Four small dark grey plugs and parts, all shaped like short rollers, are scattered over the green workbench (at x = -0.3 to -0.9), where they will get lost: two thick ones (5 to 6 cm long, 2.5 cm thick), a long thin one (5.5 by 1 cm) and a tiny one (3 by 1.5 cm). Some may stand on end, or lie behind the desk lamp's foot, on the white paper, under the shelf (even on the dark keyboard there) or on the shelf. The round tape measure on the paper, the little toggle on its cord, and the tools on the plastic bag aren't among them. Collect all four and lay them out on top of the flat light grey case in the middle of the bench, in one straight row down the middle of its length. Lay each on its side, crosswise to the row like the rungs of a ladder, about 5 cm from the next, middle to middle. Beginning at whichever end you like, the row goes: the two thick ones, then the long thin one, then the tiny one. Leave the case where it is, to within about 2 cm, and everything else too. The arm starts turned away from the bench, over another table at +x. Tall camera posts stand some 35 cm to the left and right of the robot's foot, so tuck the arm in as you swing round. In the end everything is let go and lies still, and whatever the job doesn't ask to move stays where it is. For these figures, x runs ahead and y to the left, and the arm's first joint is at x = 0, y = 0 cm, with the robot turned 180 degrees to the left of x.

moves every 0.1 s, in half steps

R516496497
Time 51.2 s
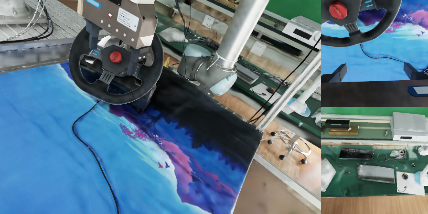C536 R481556355501600501581499441110

R562484493498498501500
R630466487498496501500
R712446492496492501500
R792430509494488502500
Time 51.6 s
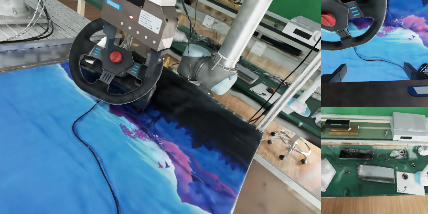C536 R494553353501600500582499443110

R747442515494490502500
R791440543493488501500
R715458542494492499500
R763458577494488499500
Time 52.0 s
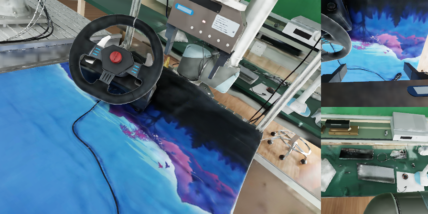C536 R526546356500600497585498447110

R699470566494492499500
R749470610493488498500
R689478592494492499500
R728482638493488498500
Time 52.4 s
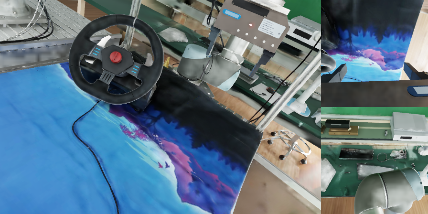C536 R553542367501600495587497450110

R672488612496490498500
R699496660495488497500
R707506700493486495500
R664508671495488494500
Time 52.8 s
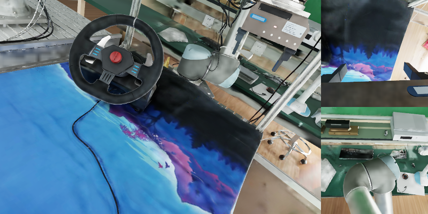C536 R577541384502600493589495455110

R657518697495488494500
R635526705495488494500
R616532708496488493500
R592534691496488493500
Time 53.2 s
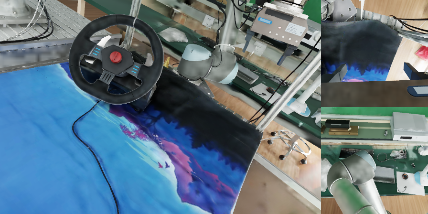C536 R593543405505599491591492459110

R563530650498490494500
R538522601499494496500
R519514560
R509508532
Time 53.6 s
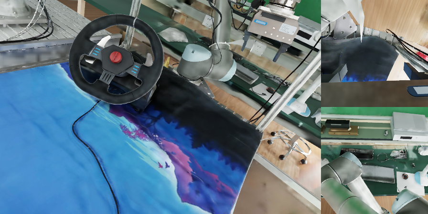C536 R601546422508599490592489463110

R503504516
R502502509
R501502504
hold
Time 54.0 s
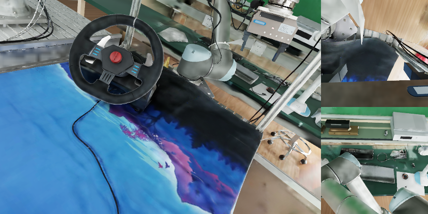C536 R601547424508599490592489463110

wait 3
R503498500
R511492504500494500500
R523486509500486500500
R537476516502476499500
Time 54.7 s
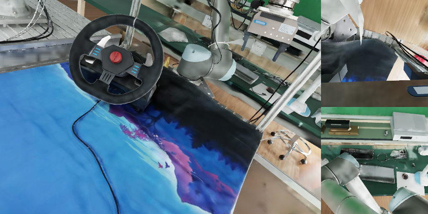C536 R602546424508599491593489465110

R553468526502468499500
R569460539503458497500
R583452553504448499500
R596446568504440499500
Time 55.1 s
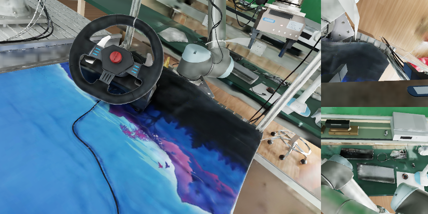C536 R609543428510599493597489477110

R606442586506434498500
R613438604506428498500
R617436624507422499500
R616434645507418499500
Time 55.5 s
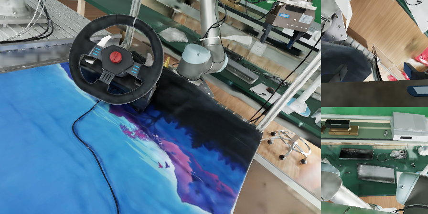C536 R623535440512599499599488509110

R612434665507414499500
R603434685508412501500
R590436701508410501500
R574438717508410501500
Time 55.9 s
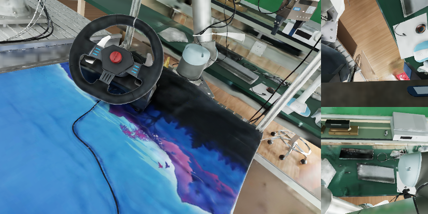C536 R636527461511599507589487543110

R558442728507410502500
R539446736507412502500
R517450739508416504500
R497456737507418505500
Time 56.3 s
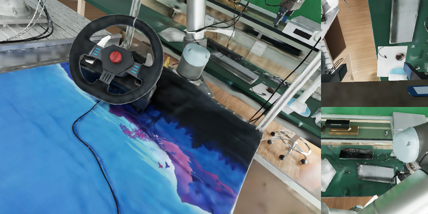C536 R641521489506599513568486572110

R480460728505424503500
R464464715505430503500
R453470696504436505500
R448474674503444503500
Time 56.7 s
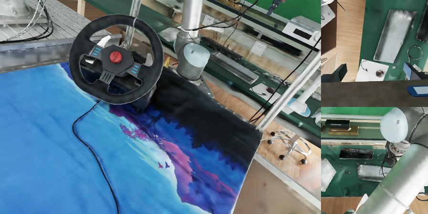C536 R638516515500599516544485589110

R449478647503452503500
R454484617501462502500
R464488585501472502500
R477492553501482502500
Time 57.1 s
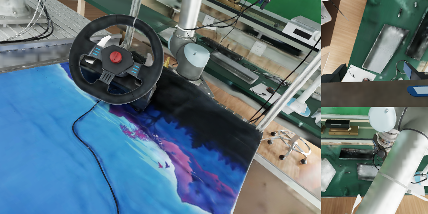C536 R632514530496599517528485595110

R487496532501490502500
R494498515
R499498508
R501498504
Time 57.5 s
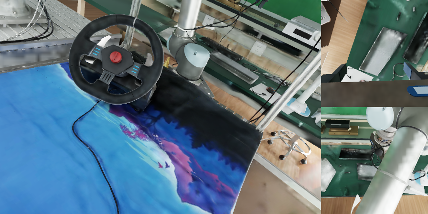C536 R631514533495598517525485596110

hold
hold
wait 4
R511500501496502498500
R544500505491506495500
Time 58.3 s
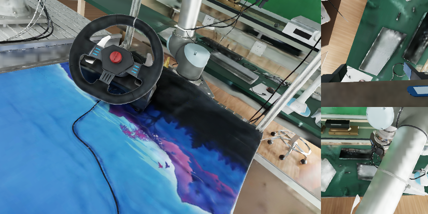C536 R631514533495598517525485596110

R592500517478512490500
R649502537467520483500
R701506566458526472500
R743514604454534463500
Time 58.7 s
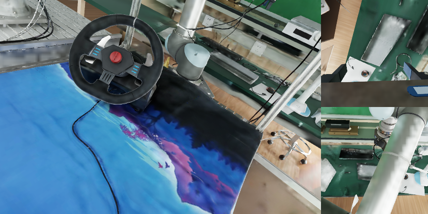C536 R647514537502600505531495595110

R699514592465528467500
R712522625464530457500
R712532659468532449500
R667526634475526458500
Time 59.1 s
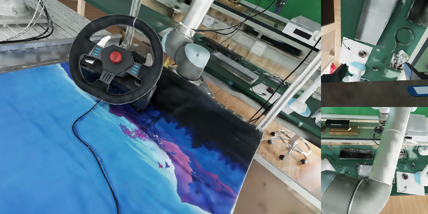C536 R673517551518598488543504590110

R668534667477528451500
R654540684482528447500
R640546698485528442500
R616546692491526445500
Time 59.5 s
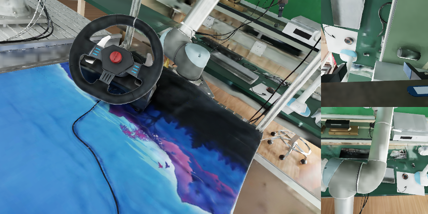C536 R692521571536590476553501585110

R584538657494520455500
R551526608497512469500
R528516565499508480500
R515508534499504490500
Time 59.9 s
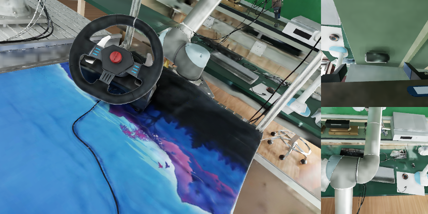C536 R700525586547584472558494581110

R508504516
R504502507
hold
hold
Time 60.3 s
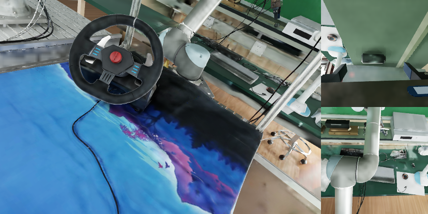C536 R701525588548583472559493581110

hold
hold
hold
R506508495501504502480
R512516493501508502480
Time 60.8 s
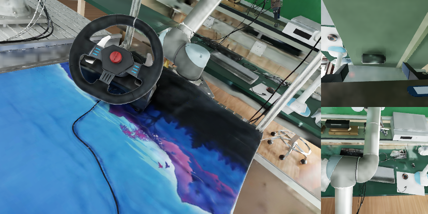C536 R701525588548583472559493581104

R519524489501512504486
R522528489501512504500
R521524490500510503500
R519522492501508502500
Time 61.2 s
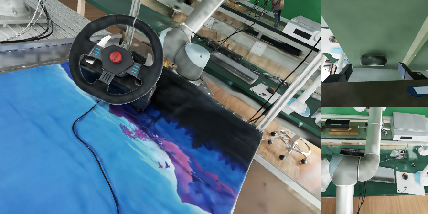C536 R703528587546584470563494578090

R516520492
R516518492
R516520492
R515516493
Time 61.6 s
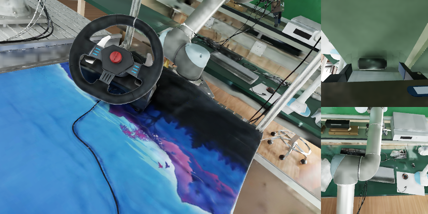C536 R705531586545584469564494576090

R512510493
R509506495
R507504496
R505500496500500500460
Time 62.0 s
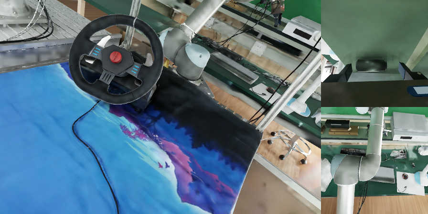C536 R706533585545584469564494576084

R503498497500500500460
R502498499500500500460
R502498499500500500460
R502498499500500500460
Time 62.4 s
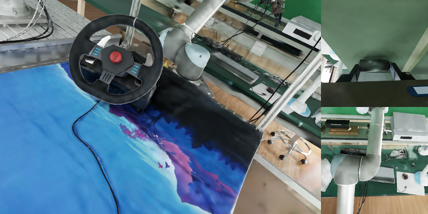C536 R707532585545584469564494576058

R502500499500500500460
R500500500500500500460
R496492495
R492482491
R488472486
R486462483
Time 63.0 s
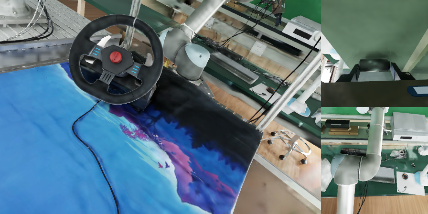C536 R706531584544584468564495576058

R487464485
R491472489
R494482492
R496488495
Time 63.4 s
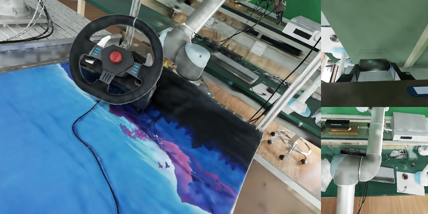C536 R705528583544584469564495576058

R497490497
R499492498
R499494498
R499496498
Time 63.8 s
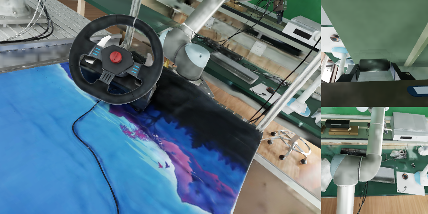C536 R705528583545584469564494576058

hold
hold
hold
hold
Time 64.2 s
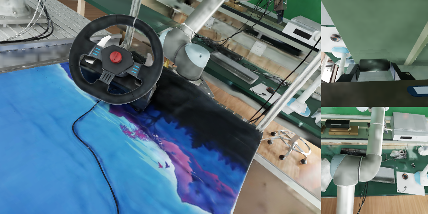C536 R705527582545584469564494576058

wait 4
R496498498
R485496489
R467492473
R444488455501500502490
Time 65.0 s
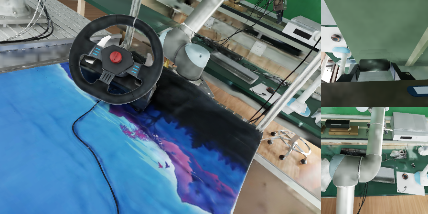C536 R703527581545584469564494576058

R420488436
R399494417503502503490
R383504400
R372516391504504502490
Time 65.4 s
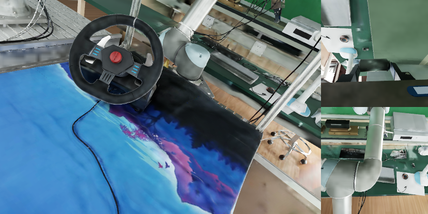C536 R693526572544585469565494576058

R368528386
R372536391504502502490
R388540403
R413534424
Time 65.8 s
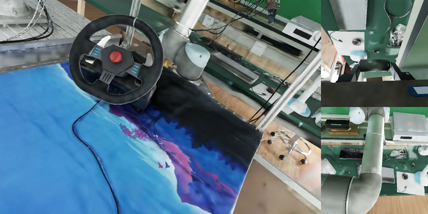C536 R678530559543585470566494575058

R442524449
R466516471
R483508486
R491504495
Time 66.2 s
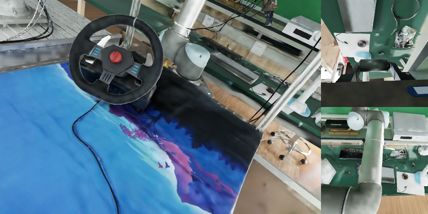C536 R673532554542585470566494575058

R496502498
hold
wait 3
R500514503
R501552507
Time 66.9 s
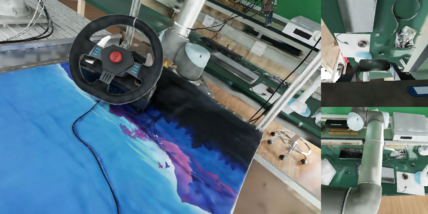C536 R672532554543586470566493575058

R500610513
R493674514
R481730508
R464770494
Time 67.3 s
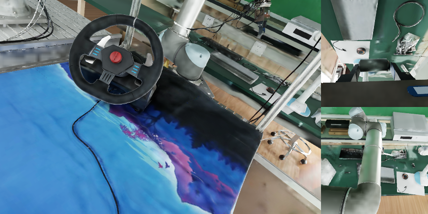C536 R671551556543586470566493575058

R467716489
R453720474
R444708464
R440696456
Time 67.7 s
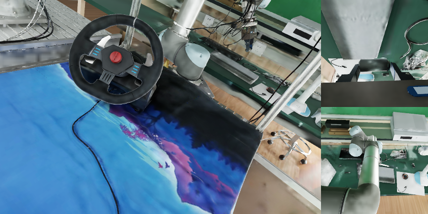C536 R666578554542586470566493575058

R445660460
R460610468
R475564479
R487534487
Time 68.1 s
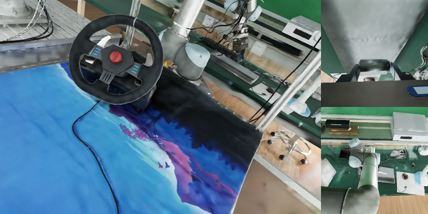C536 R661594550542586470566493575058

R495516494
R499506496
hold
hold
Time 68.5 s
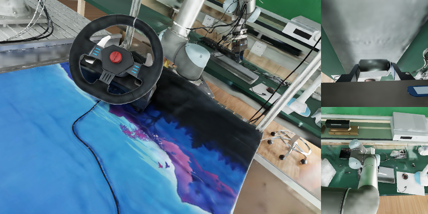C536 R660595549543586470566493575058

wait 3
R500510500497504503490
R498520501495508507490
R498526501495508507490
R498530501497506505490
R497528503
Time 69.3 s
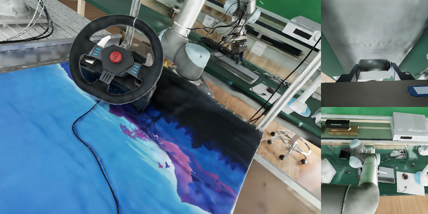C536 R660597549540586468568496574058

R498524501
R498520501
R498516501
R498512501
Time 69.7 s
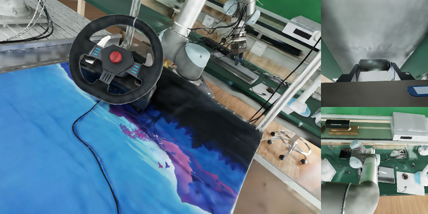C536 R660599549540586467568497573058

R498510501
R498508501500500500517
R498506501500500500517
R498504501500500500516
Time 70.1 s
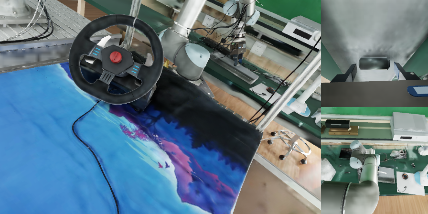C536 R660600549539586467568497573072

hold
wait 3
R498486501
R495474504
R494464505
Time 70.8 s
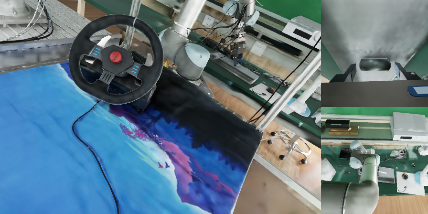C536 R660601549539586467568497573074

R494452505
R492450506
R492448506
R494460505
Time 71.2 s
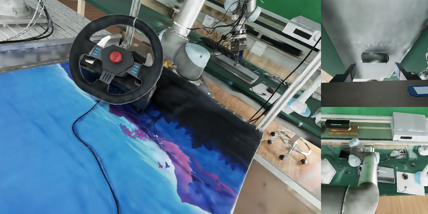C536 R659595550539586467568497573074

R498470504
R500480503
R501488502
R501492502
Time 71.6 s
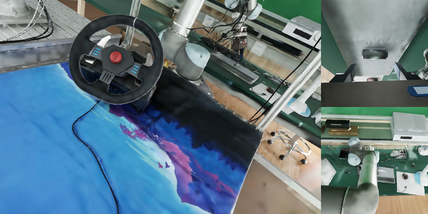C536 R658593550539586467568497573074

R501494502
R501494502
R500496500
hold
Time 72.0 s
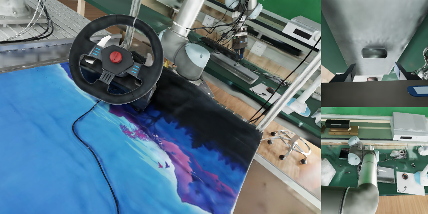C536 R658592550539586467568497573074

hold
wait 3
R510504499
R538508502499496498500
R581514503499492496500
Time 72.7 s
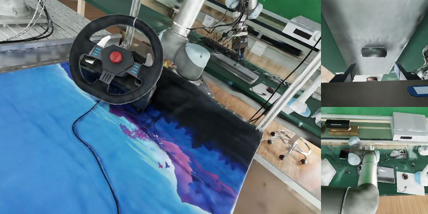C536 R660592550540586468568496573074

R633520501498486491500
R682524493497482487500
R725528476495478481500
R758528453491476476500
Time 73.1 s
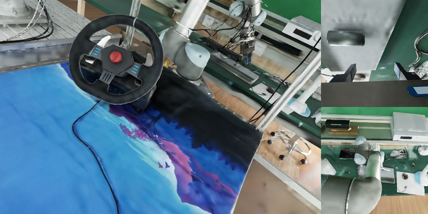C536 R679595550546583470562494578074

R706522456492482481500
R718522433488482479500
R721520409484484477500
R734520380478484477500
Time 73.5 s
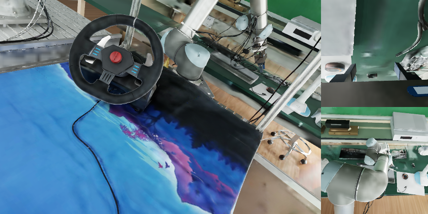C536 R703597544555578471556492583074

R684516398482488481500
R678514382478490480500
R660512374476492481500
R650512367476492481500
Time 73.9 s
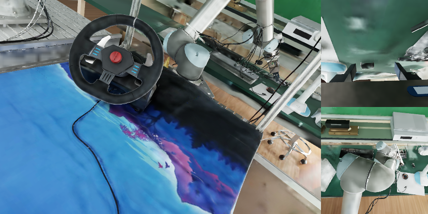C536 R726598531563571467551494586074

R631510372476494484500
R599508397481496487500
R563506429486498493500
R538504458492500496500
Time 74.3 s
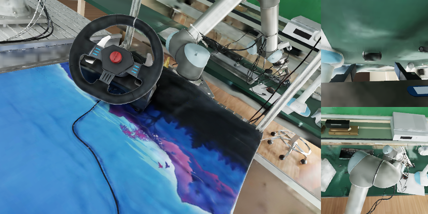C536 R741599516568563463548499588074

R520504478
R509504489
R505504493
R503504497
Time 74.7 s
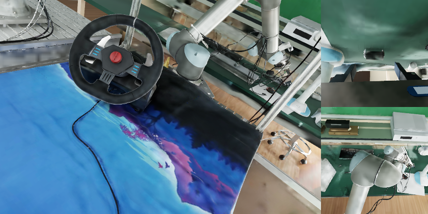C536 R743599515569562462549500587074

R502502499
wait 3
R505510496
R509520489500504500500
R513526487
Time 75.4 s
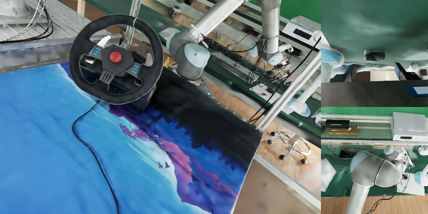C536 R744601514568562461549501587074

R518530485
R523530484
R523526486
R521522488
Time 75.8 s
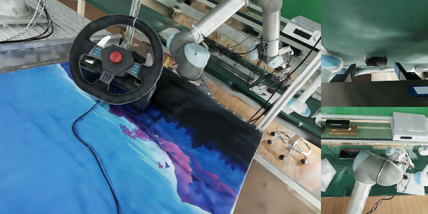C536 R746604512568562460550501586074

R519520489
R516516492
R515514493
R510510494
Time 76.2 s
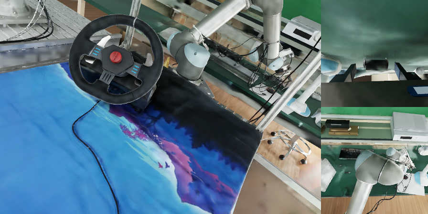C536 R748606511568562460550501586074

R507508496
R504506499500500500460
R503504500500500500460
R501502502500500500460
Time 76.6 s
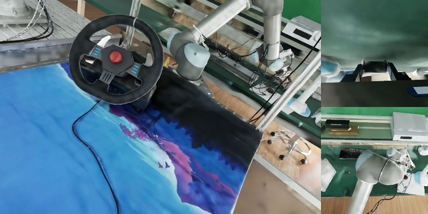C536 R749607510568562460550501586047

R500500500500500500460
R500500500500500500460
R500500500500500500460
R494490502
R491478505
R487468506
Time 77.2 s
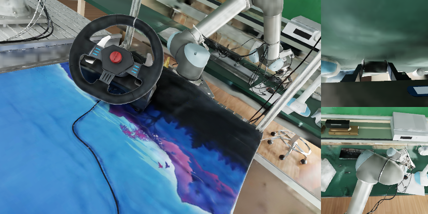C536 R749607510568562460550501586047

R481458508
R479454510
R479452510
R484462508
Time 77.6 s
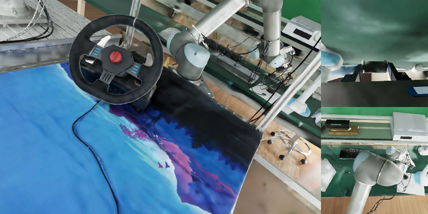C536 R747602512568562460550501586047

R488472505
R493482504
R496490501
R497494500
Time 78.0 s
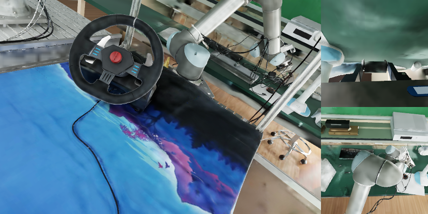C536 R746600512568562460550501586047

R497494500
R497496500
hold
hold
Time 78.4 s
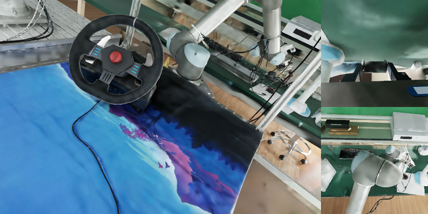C536 R746599512568562460550501586047

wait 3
R492500509503500500490
R466498534507502505490
R425494566513502510490
R373492601520504515490
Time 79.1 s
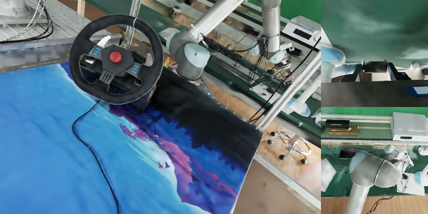C536 R742599515567564461551499586048

R318490626525508521490
R266488635529510525490
R305490606522510520490
R277490595521512522490
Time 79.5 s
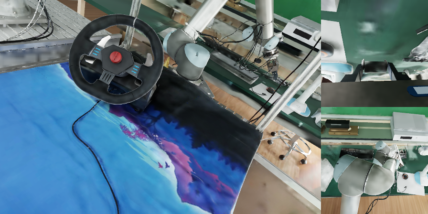C536 R722598529560572466553495584048

R257490578518516524490
R305494556514512520490
R289492544512514521490
R290492527508516519490
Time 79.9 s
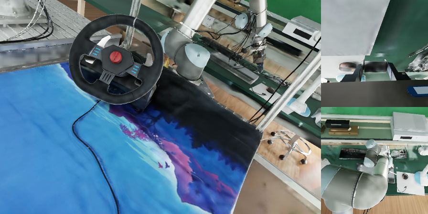C536 R693596538551580468559494580048

R298492518507516518490
R332494508504514515490
R385496503503510510490
R430498501502506506490
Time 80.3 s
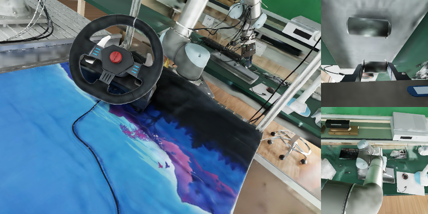C536 R673595540544584468564496577048

R463500500
R482502500
R492502499
hold
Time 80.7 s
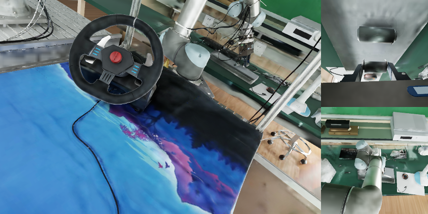C536 R669595540543584468565496576048

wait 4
R501510502
R501520502
R501526502
R500530503
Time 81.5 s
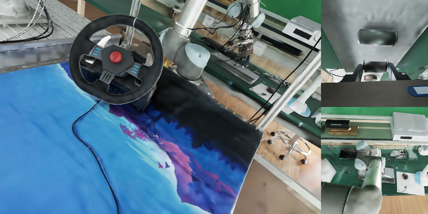C536 R669596540543585468565496576048

R498526501
R498524501
R498518501
R500514500
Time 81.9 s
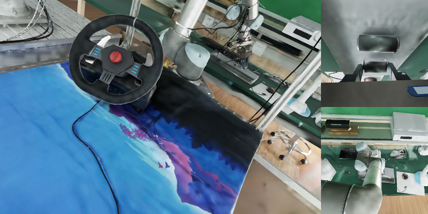C536 R669599540543585468565496576048

R500510500
R501508502
R501506502500500500516
R501504502500500500516
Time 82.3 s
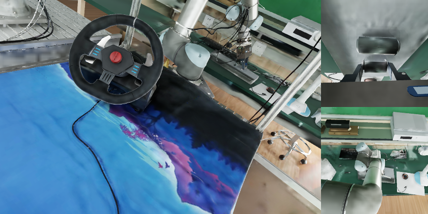C536 R669600540543585468565496576054

R500504500500500500515
hold
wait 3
R498486501
R497476503
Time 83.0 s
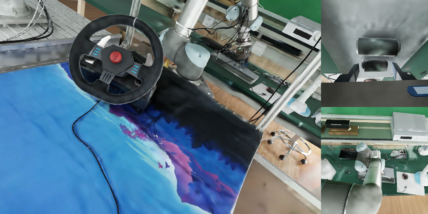C536 R669601540543585468565496576062

R494464505
R495452507
R494448508
R494446508
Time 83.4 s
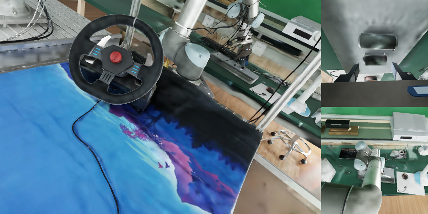C536 R668597541542585468565497576062

R492446506
R494454505
R495462504499500498477
R497470503499500498477
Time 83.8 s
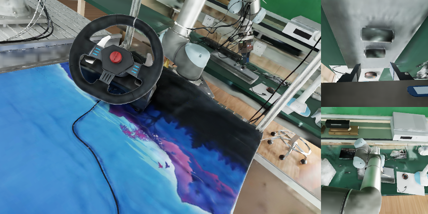C536 R667592541542585468565497576048

R500478503499500498485
R501484502
R501488502
R501490502
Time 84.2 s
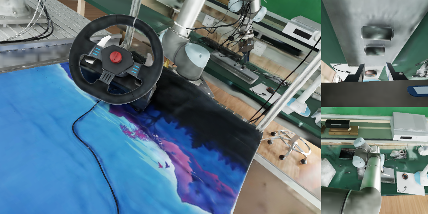C536 R667590542543584467565497576040

R500492500
R500494500
R500496500
hold
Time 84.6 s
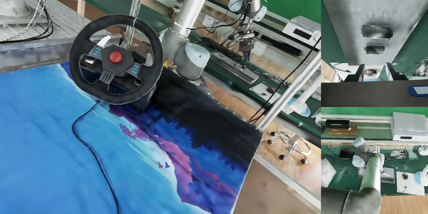C536 R667589542543584467565497576040

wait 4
R490506513504498505500
R463520552512496511500
R418538605522494523500
R362552662534492537500
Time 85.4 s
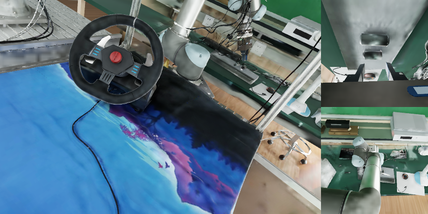C536 R665590545541586470564496577040

R307562709542490551500
R333550674535492541500
R299542687537492550500
R348528633525496536500
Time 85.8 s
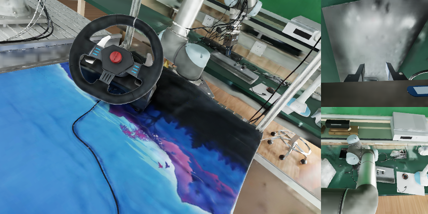C536 R642597570524596487562495578040

R315520647529496544500
R296512649527496548500
R333506619522496539500
R334500610519496539500
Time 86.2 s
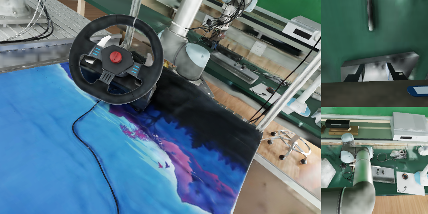C536 R620599586506600499561497579040

R366498583514498530500
R404498557508498522500
R439500536504500515500
R466500518502500509500
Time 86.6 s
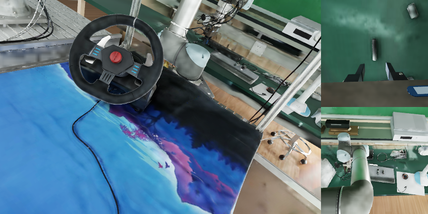C536 R608598594496600503561499580040

R484502508
R493502504
R497502503
hold
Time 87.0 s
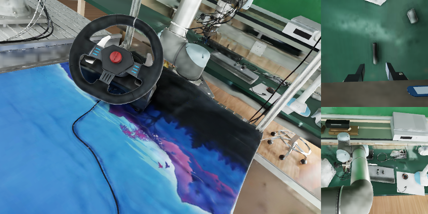C536 R606598595495600504561500579040

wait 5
R498512501
R495522504
R492534506
R491542508
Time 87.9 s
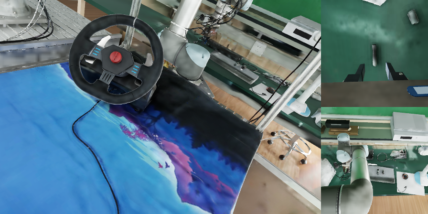C536 R606600596495600504561500579040

R489544509
R491542508
R491540505
R494534502
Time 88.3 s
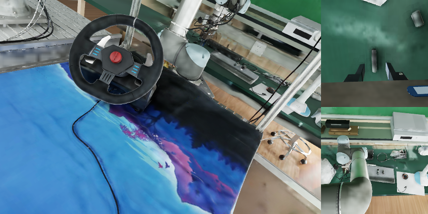C536 R605605597495600504561500579040

R496532501
R497526500
R497524500
R497518500
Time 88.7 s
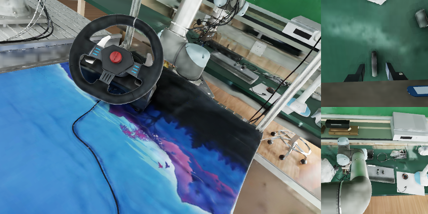C536 R604608597495600504561500579040

R497514500
R497510500500500500460
R499506498500500500460
R499504498500500500471
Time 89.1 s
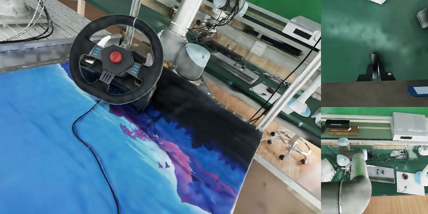C536 R604609597495600504561500579009

R500504500500500500491
R499504498500500500491
R499502498500500500491
R500490497
R503480495
R505468493
R506466495
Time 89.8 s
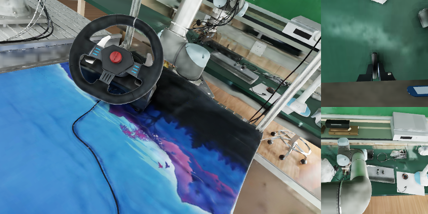C536 R604609597495600503561501579009

R509456498
R507454496
R509450495
R507456496
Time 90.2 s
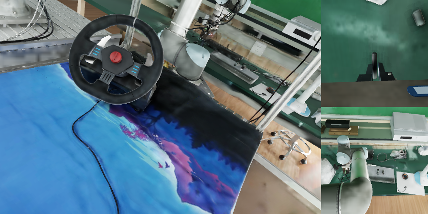C536 R605604596495600503561501579009

R506468498
R504478499
R503486500
R503490500
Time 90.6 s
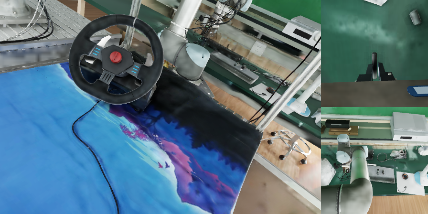C536 R605601596495600503561501579009

R503492500
R503494500
R503496500
hold
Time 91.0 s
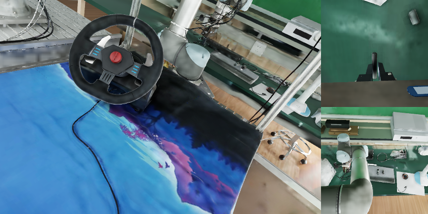C536 R606600596495600504561500579009

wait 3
R502500499500502500491
R509500495500510500491
R522500489500522500491
R537500479500536500491
R552500469499552498491
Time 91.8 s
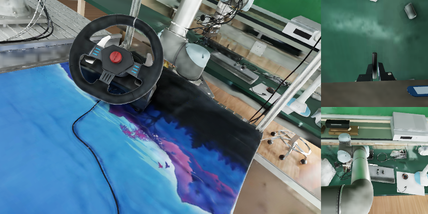C536 R608600595495600504567500574009

R568498459499566498491
R580498452499578498491
R590498443499590498491
R598498433500598500491
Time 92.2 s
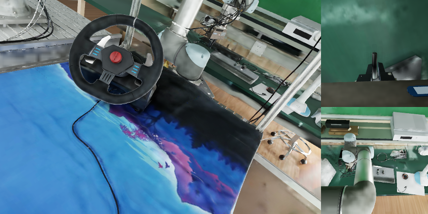C536 R617600589497600505586500551009

R603496427500606500491
R605496420500610500491
R606496414500614500491
R603496411500614500491
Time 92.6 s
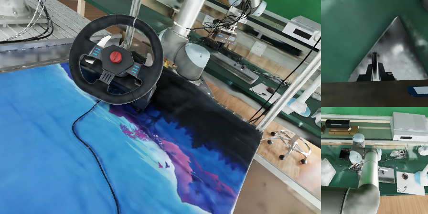C536 R630599580500600506600500508009

R599498409500612500491
R592498410500608500491
R583498412500604500491
R574498417500596500491
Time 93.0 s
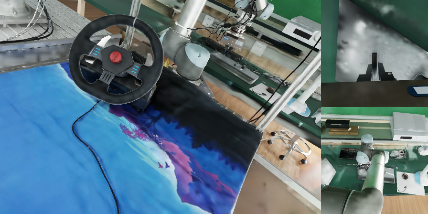C536 R642599570502600505593500463009

R565498425502586499491
R554500434502574499491
R543500446502560499491
R531500459500544500491
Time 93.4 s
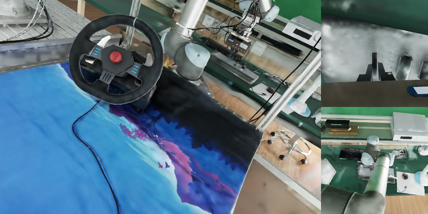C536 R649598562504600505576500435009

R519500473500528500491
R510502484500516500491
R504502492500508500491
R501502494
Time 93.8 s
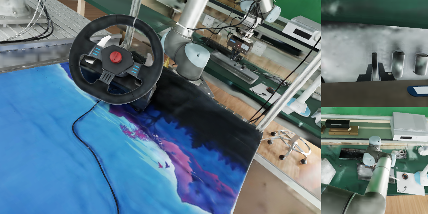C536 R650598559505600504570500429009

hold
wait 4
R498510501500506500491
R497516503501510502491
R497518503501512502491
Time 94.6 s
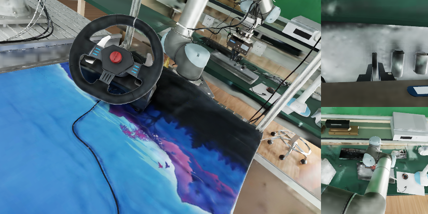C536 R650599559505600504568500427009

R497520503501508502491
R497522503
R500520503
R500520503
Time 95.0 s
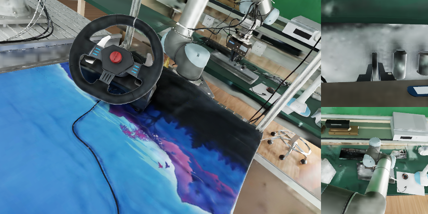C536 R650601559505600505566500425010

R500516503
R498514501
R498510501
R498508501
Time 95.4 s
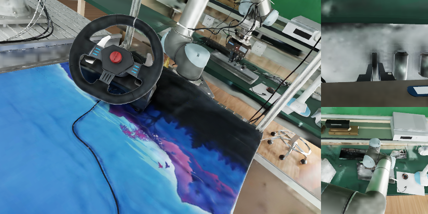C536 R650602559505600505566500425010

R500506500498500501516
R500504500498500501516
R500504500498500501514
hold
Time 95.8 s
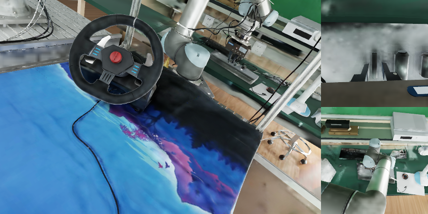C536 R650603559504600504566500425024

hold
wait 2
R500488500
R498476501
R500474500
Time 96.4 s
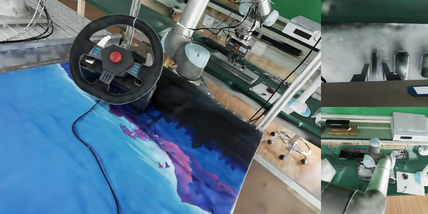C536 R650602559504600504566500425024

R500466500
R500460500
R500464500502500499511
R501470502502500499511
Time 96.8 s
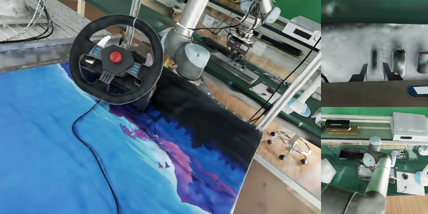C536 R650599559504600504566500425031

R501478502502500499508
R501486502
R501490502
R500492500
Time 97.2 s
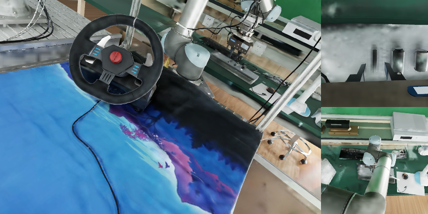C536 R650597559504600504566500425035

R500494500
R500496500
hold
hold
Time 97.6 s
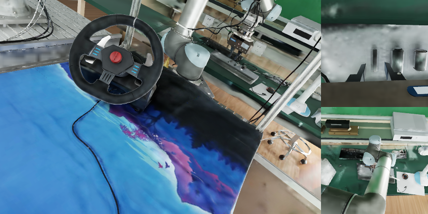C536 R650597559504600504566500425035

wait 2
R500502503
R496502511500504500500
R492502525500510500500
R486502543501516502500
R479502559500524503500
R472502576501530504500
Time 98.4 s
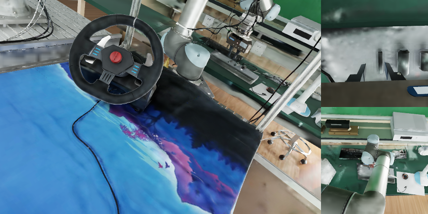C536 R649596564504600504562501421035

R464504590499536506500
R454504604501542507500
R444506617501546507500
R433508626501550507500
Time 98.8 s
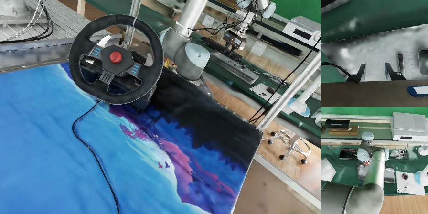C536 R645597573503600504550502413035

R423510632501552507500
R414512637499556508500
R404514638499556508500
R397516638498558510500
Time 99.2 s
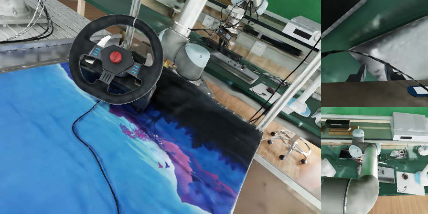C536 R636598589501600504530504405035

R389518635496558508500
R385518630496556508500
R381520623495554507500
R382520614495552507500
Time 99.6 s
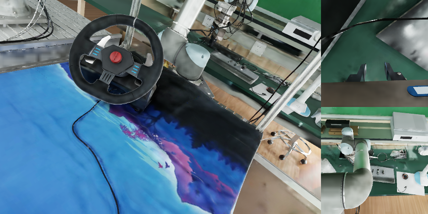C536 R621600607498600503503503400035

R384520605495548507500
R390520592497544505500
R399520579497540505500
R412518566495534504500
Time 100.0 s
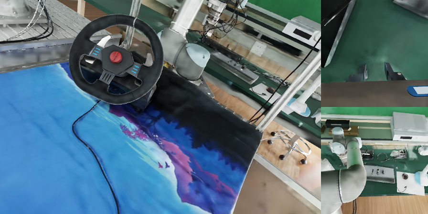C536 R609601618496600502486502401035

R427516550497528503500
R447512536497520503500
R465508524498512501500
R479506512498506501500
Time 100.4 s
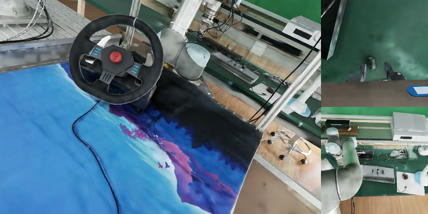C536 R601603624495600502475500403035

R488504507
R493504504
R496504501
R498504501
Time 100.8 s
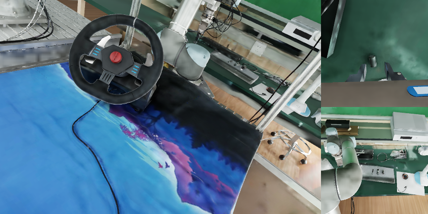C536 R600603624495600501475500403035

R498502501
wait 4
R500510500
R500518500
R498526501
R498528501
R498528501
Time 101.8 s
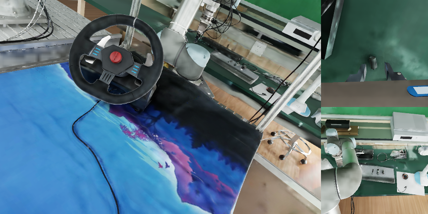C536 R600606625495600501475500403035

R498526501
R500524500
R500522500
R500518500
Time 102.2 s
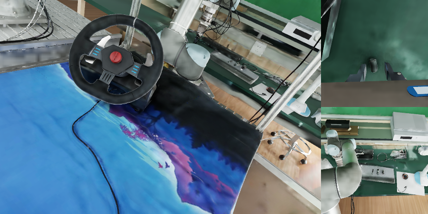C536 R600608625495600501475500403035

R500514500
R499510498500500500464
R499506498500500500464
R499504498500500500476
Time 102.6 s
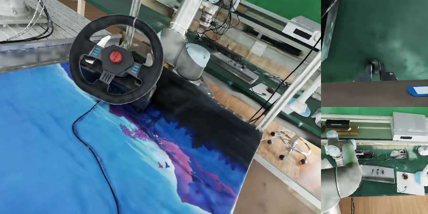C536 R600609625495600501475500403013

R499504498500500500487
R499504498500500500487
R499502498500500500487
R499490496
R502480493
R502468490
R502458490
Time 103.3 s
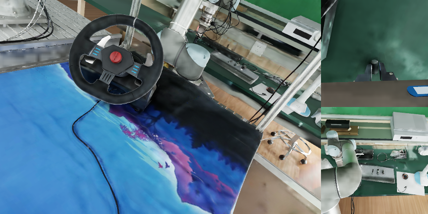C536 R599609624495600501475500403013

R505460493
R505468496
R503478497
R503486500
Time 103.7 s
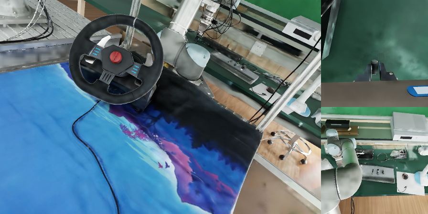C536 R600606624495600501475500403013

R503490500
R501492502
R501494502
hold
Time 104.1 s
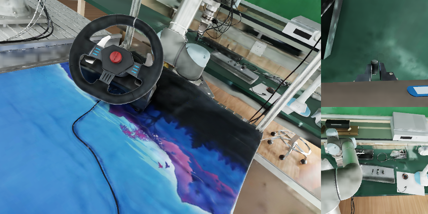C536 R600604624495600501475500403013

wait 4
R503502497
R511500491500496500490
R525498479500488500490
R540496467500480500490
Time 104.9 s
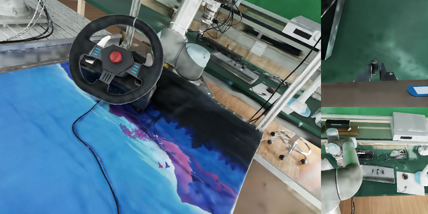C536 R601604623495600501476500403013

R555494451499472498490
R570492437499464498490
R581490422499456498490
R590488409499450498490
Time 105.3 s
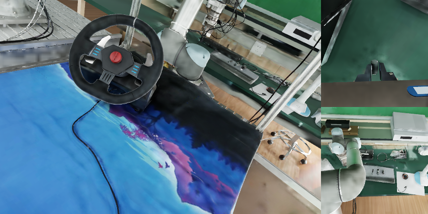C536 R608603618496600501488500401013

R597486398499444498490
R599486388499440498490
R599486381499438498490
R596488375499436498490
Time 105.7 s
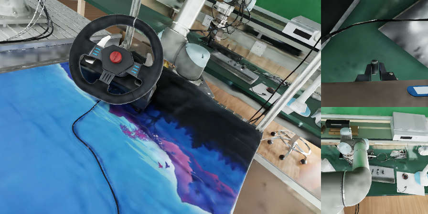C536 R621601604496600500514500401013

R591488372500434500490
R585490371498434501490
R578490372498436501490
R569492374498438501490
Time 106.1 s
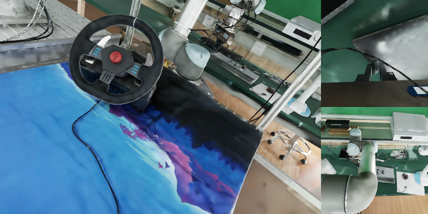C536 R632599589497600498541500409013

R562494381498442501490
R553496388498446501490
R543496399498452501490
R535498414498460501490
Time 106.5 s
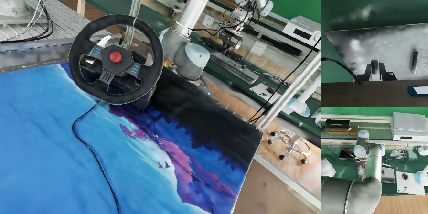C536 R638598577497600497559500419013

R525498430498468501490
R517500449498476501490
R509500467498484501490
R505502481498490501490
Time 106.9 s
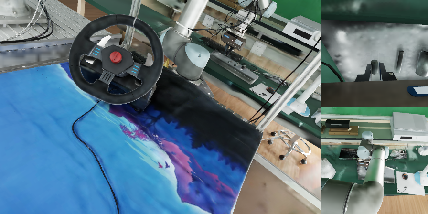C536 R641598569497600497569500428013

R501502489
R499502493
R499502496
R499502496
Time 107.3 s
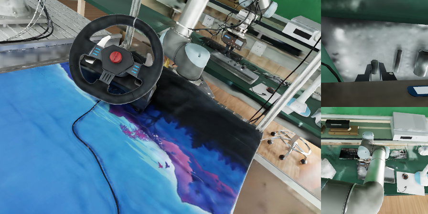C536 R641598568496600496570500429013

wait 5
R501508502
R501514502
R501520502
R501524502
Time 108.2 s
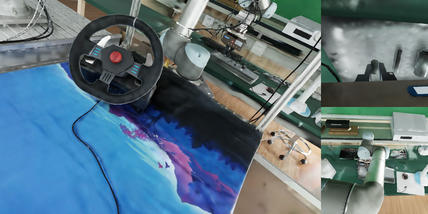C536 R641599568496600496570500429013

R501526502
R500524500
R500520500
R500516500
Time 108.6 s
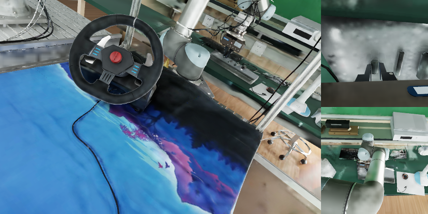C536 R641602568496600496570500429013

R501510502
R501508502
R501506502500500500516
R501504502500500500516
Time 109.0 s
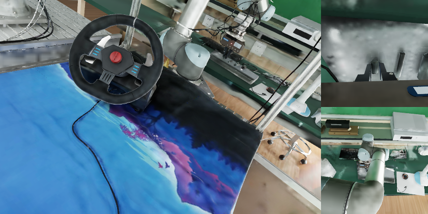C536 R641602568496600496570500429020

R500504500500500500514
hold
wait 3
R500486500
R500474500
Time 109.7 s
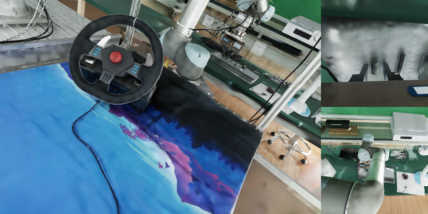C536 R641603568496600496570500429028

R500474500
R501464502
R501460502
R501464502502500499517
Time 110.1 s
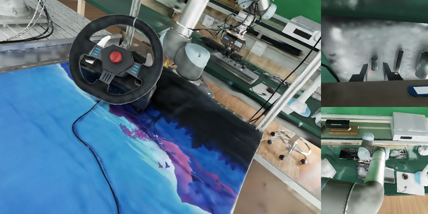C536 R641600568496600496570500429030

R501470502502500499517
R501478502502500499511
R501486502
R501490502
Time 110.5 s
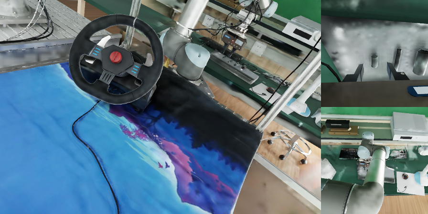C536 R641598568496600496570500429044

R501492502
R501494502
R500496500
R500498500
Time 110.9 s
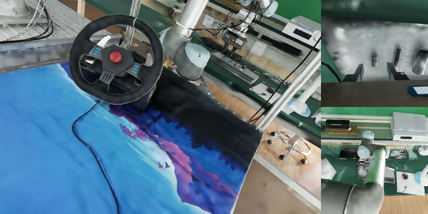C536 R641597568497600496570500429044

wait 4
R479492512500496500500
R425466544500482500500
R348432580498464501500
R271398603500446500500
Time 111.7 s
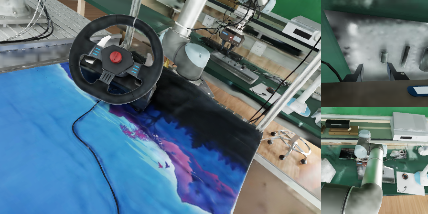C536 R634593572497600496575500434044

R299412587500454500500
R266400579500446500500
R268402559500448500500
R317424541500460500500
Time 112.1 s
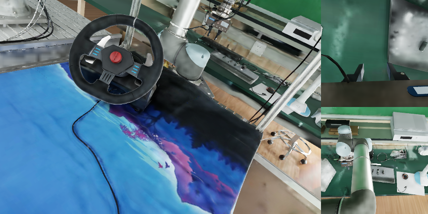C536 R606581583498600496587500451044

R347436526500466500500
R402460514500478500500
R441476508500486500500
R467486504500492500500
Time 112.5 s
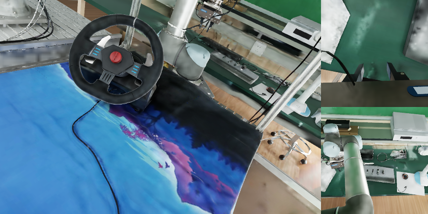C536 R592576585498600495592500461044

R484492503
R493496501
R496498501
hold
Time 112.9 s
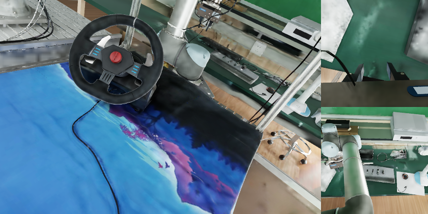C536 R591575585498600495593500462044

hold
hold
hold
hold
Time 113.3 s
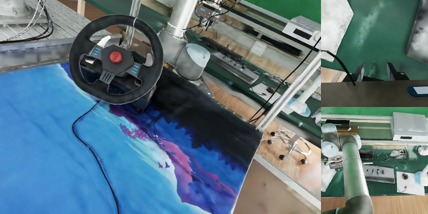C536 R591575585498600495593500463044

hold
hold
hold
hold
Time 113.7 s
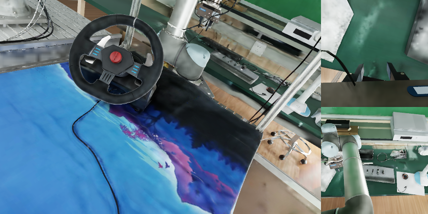C536 R591575585498600495593500463044

hold
hold
hold
hold
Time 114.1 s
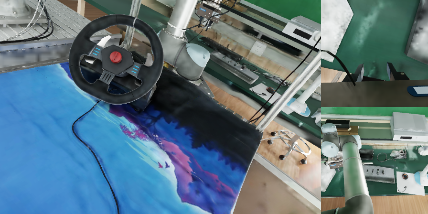C536 R591575585498600495593500462044

done
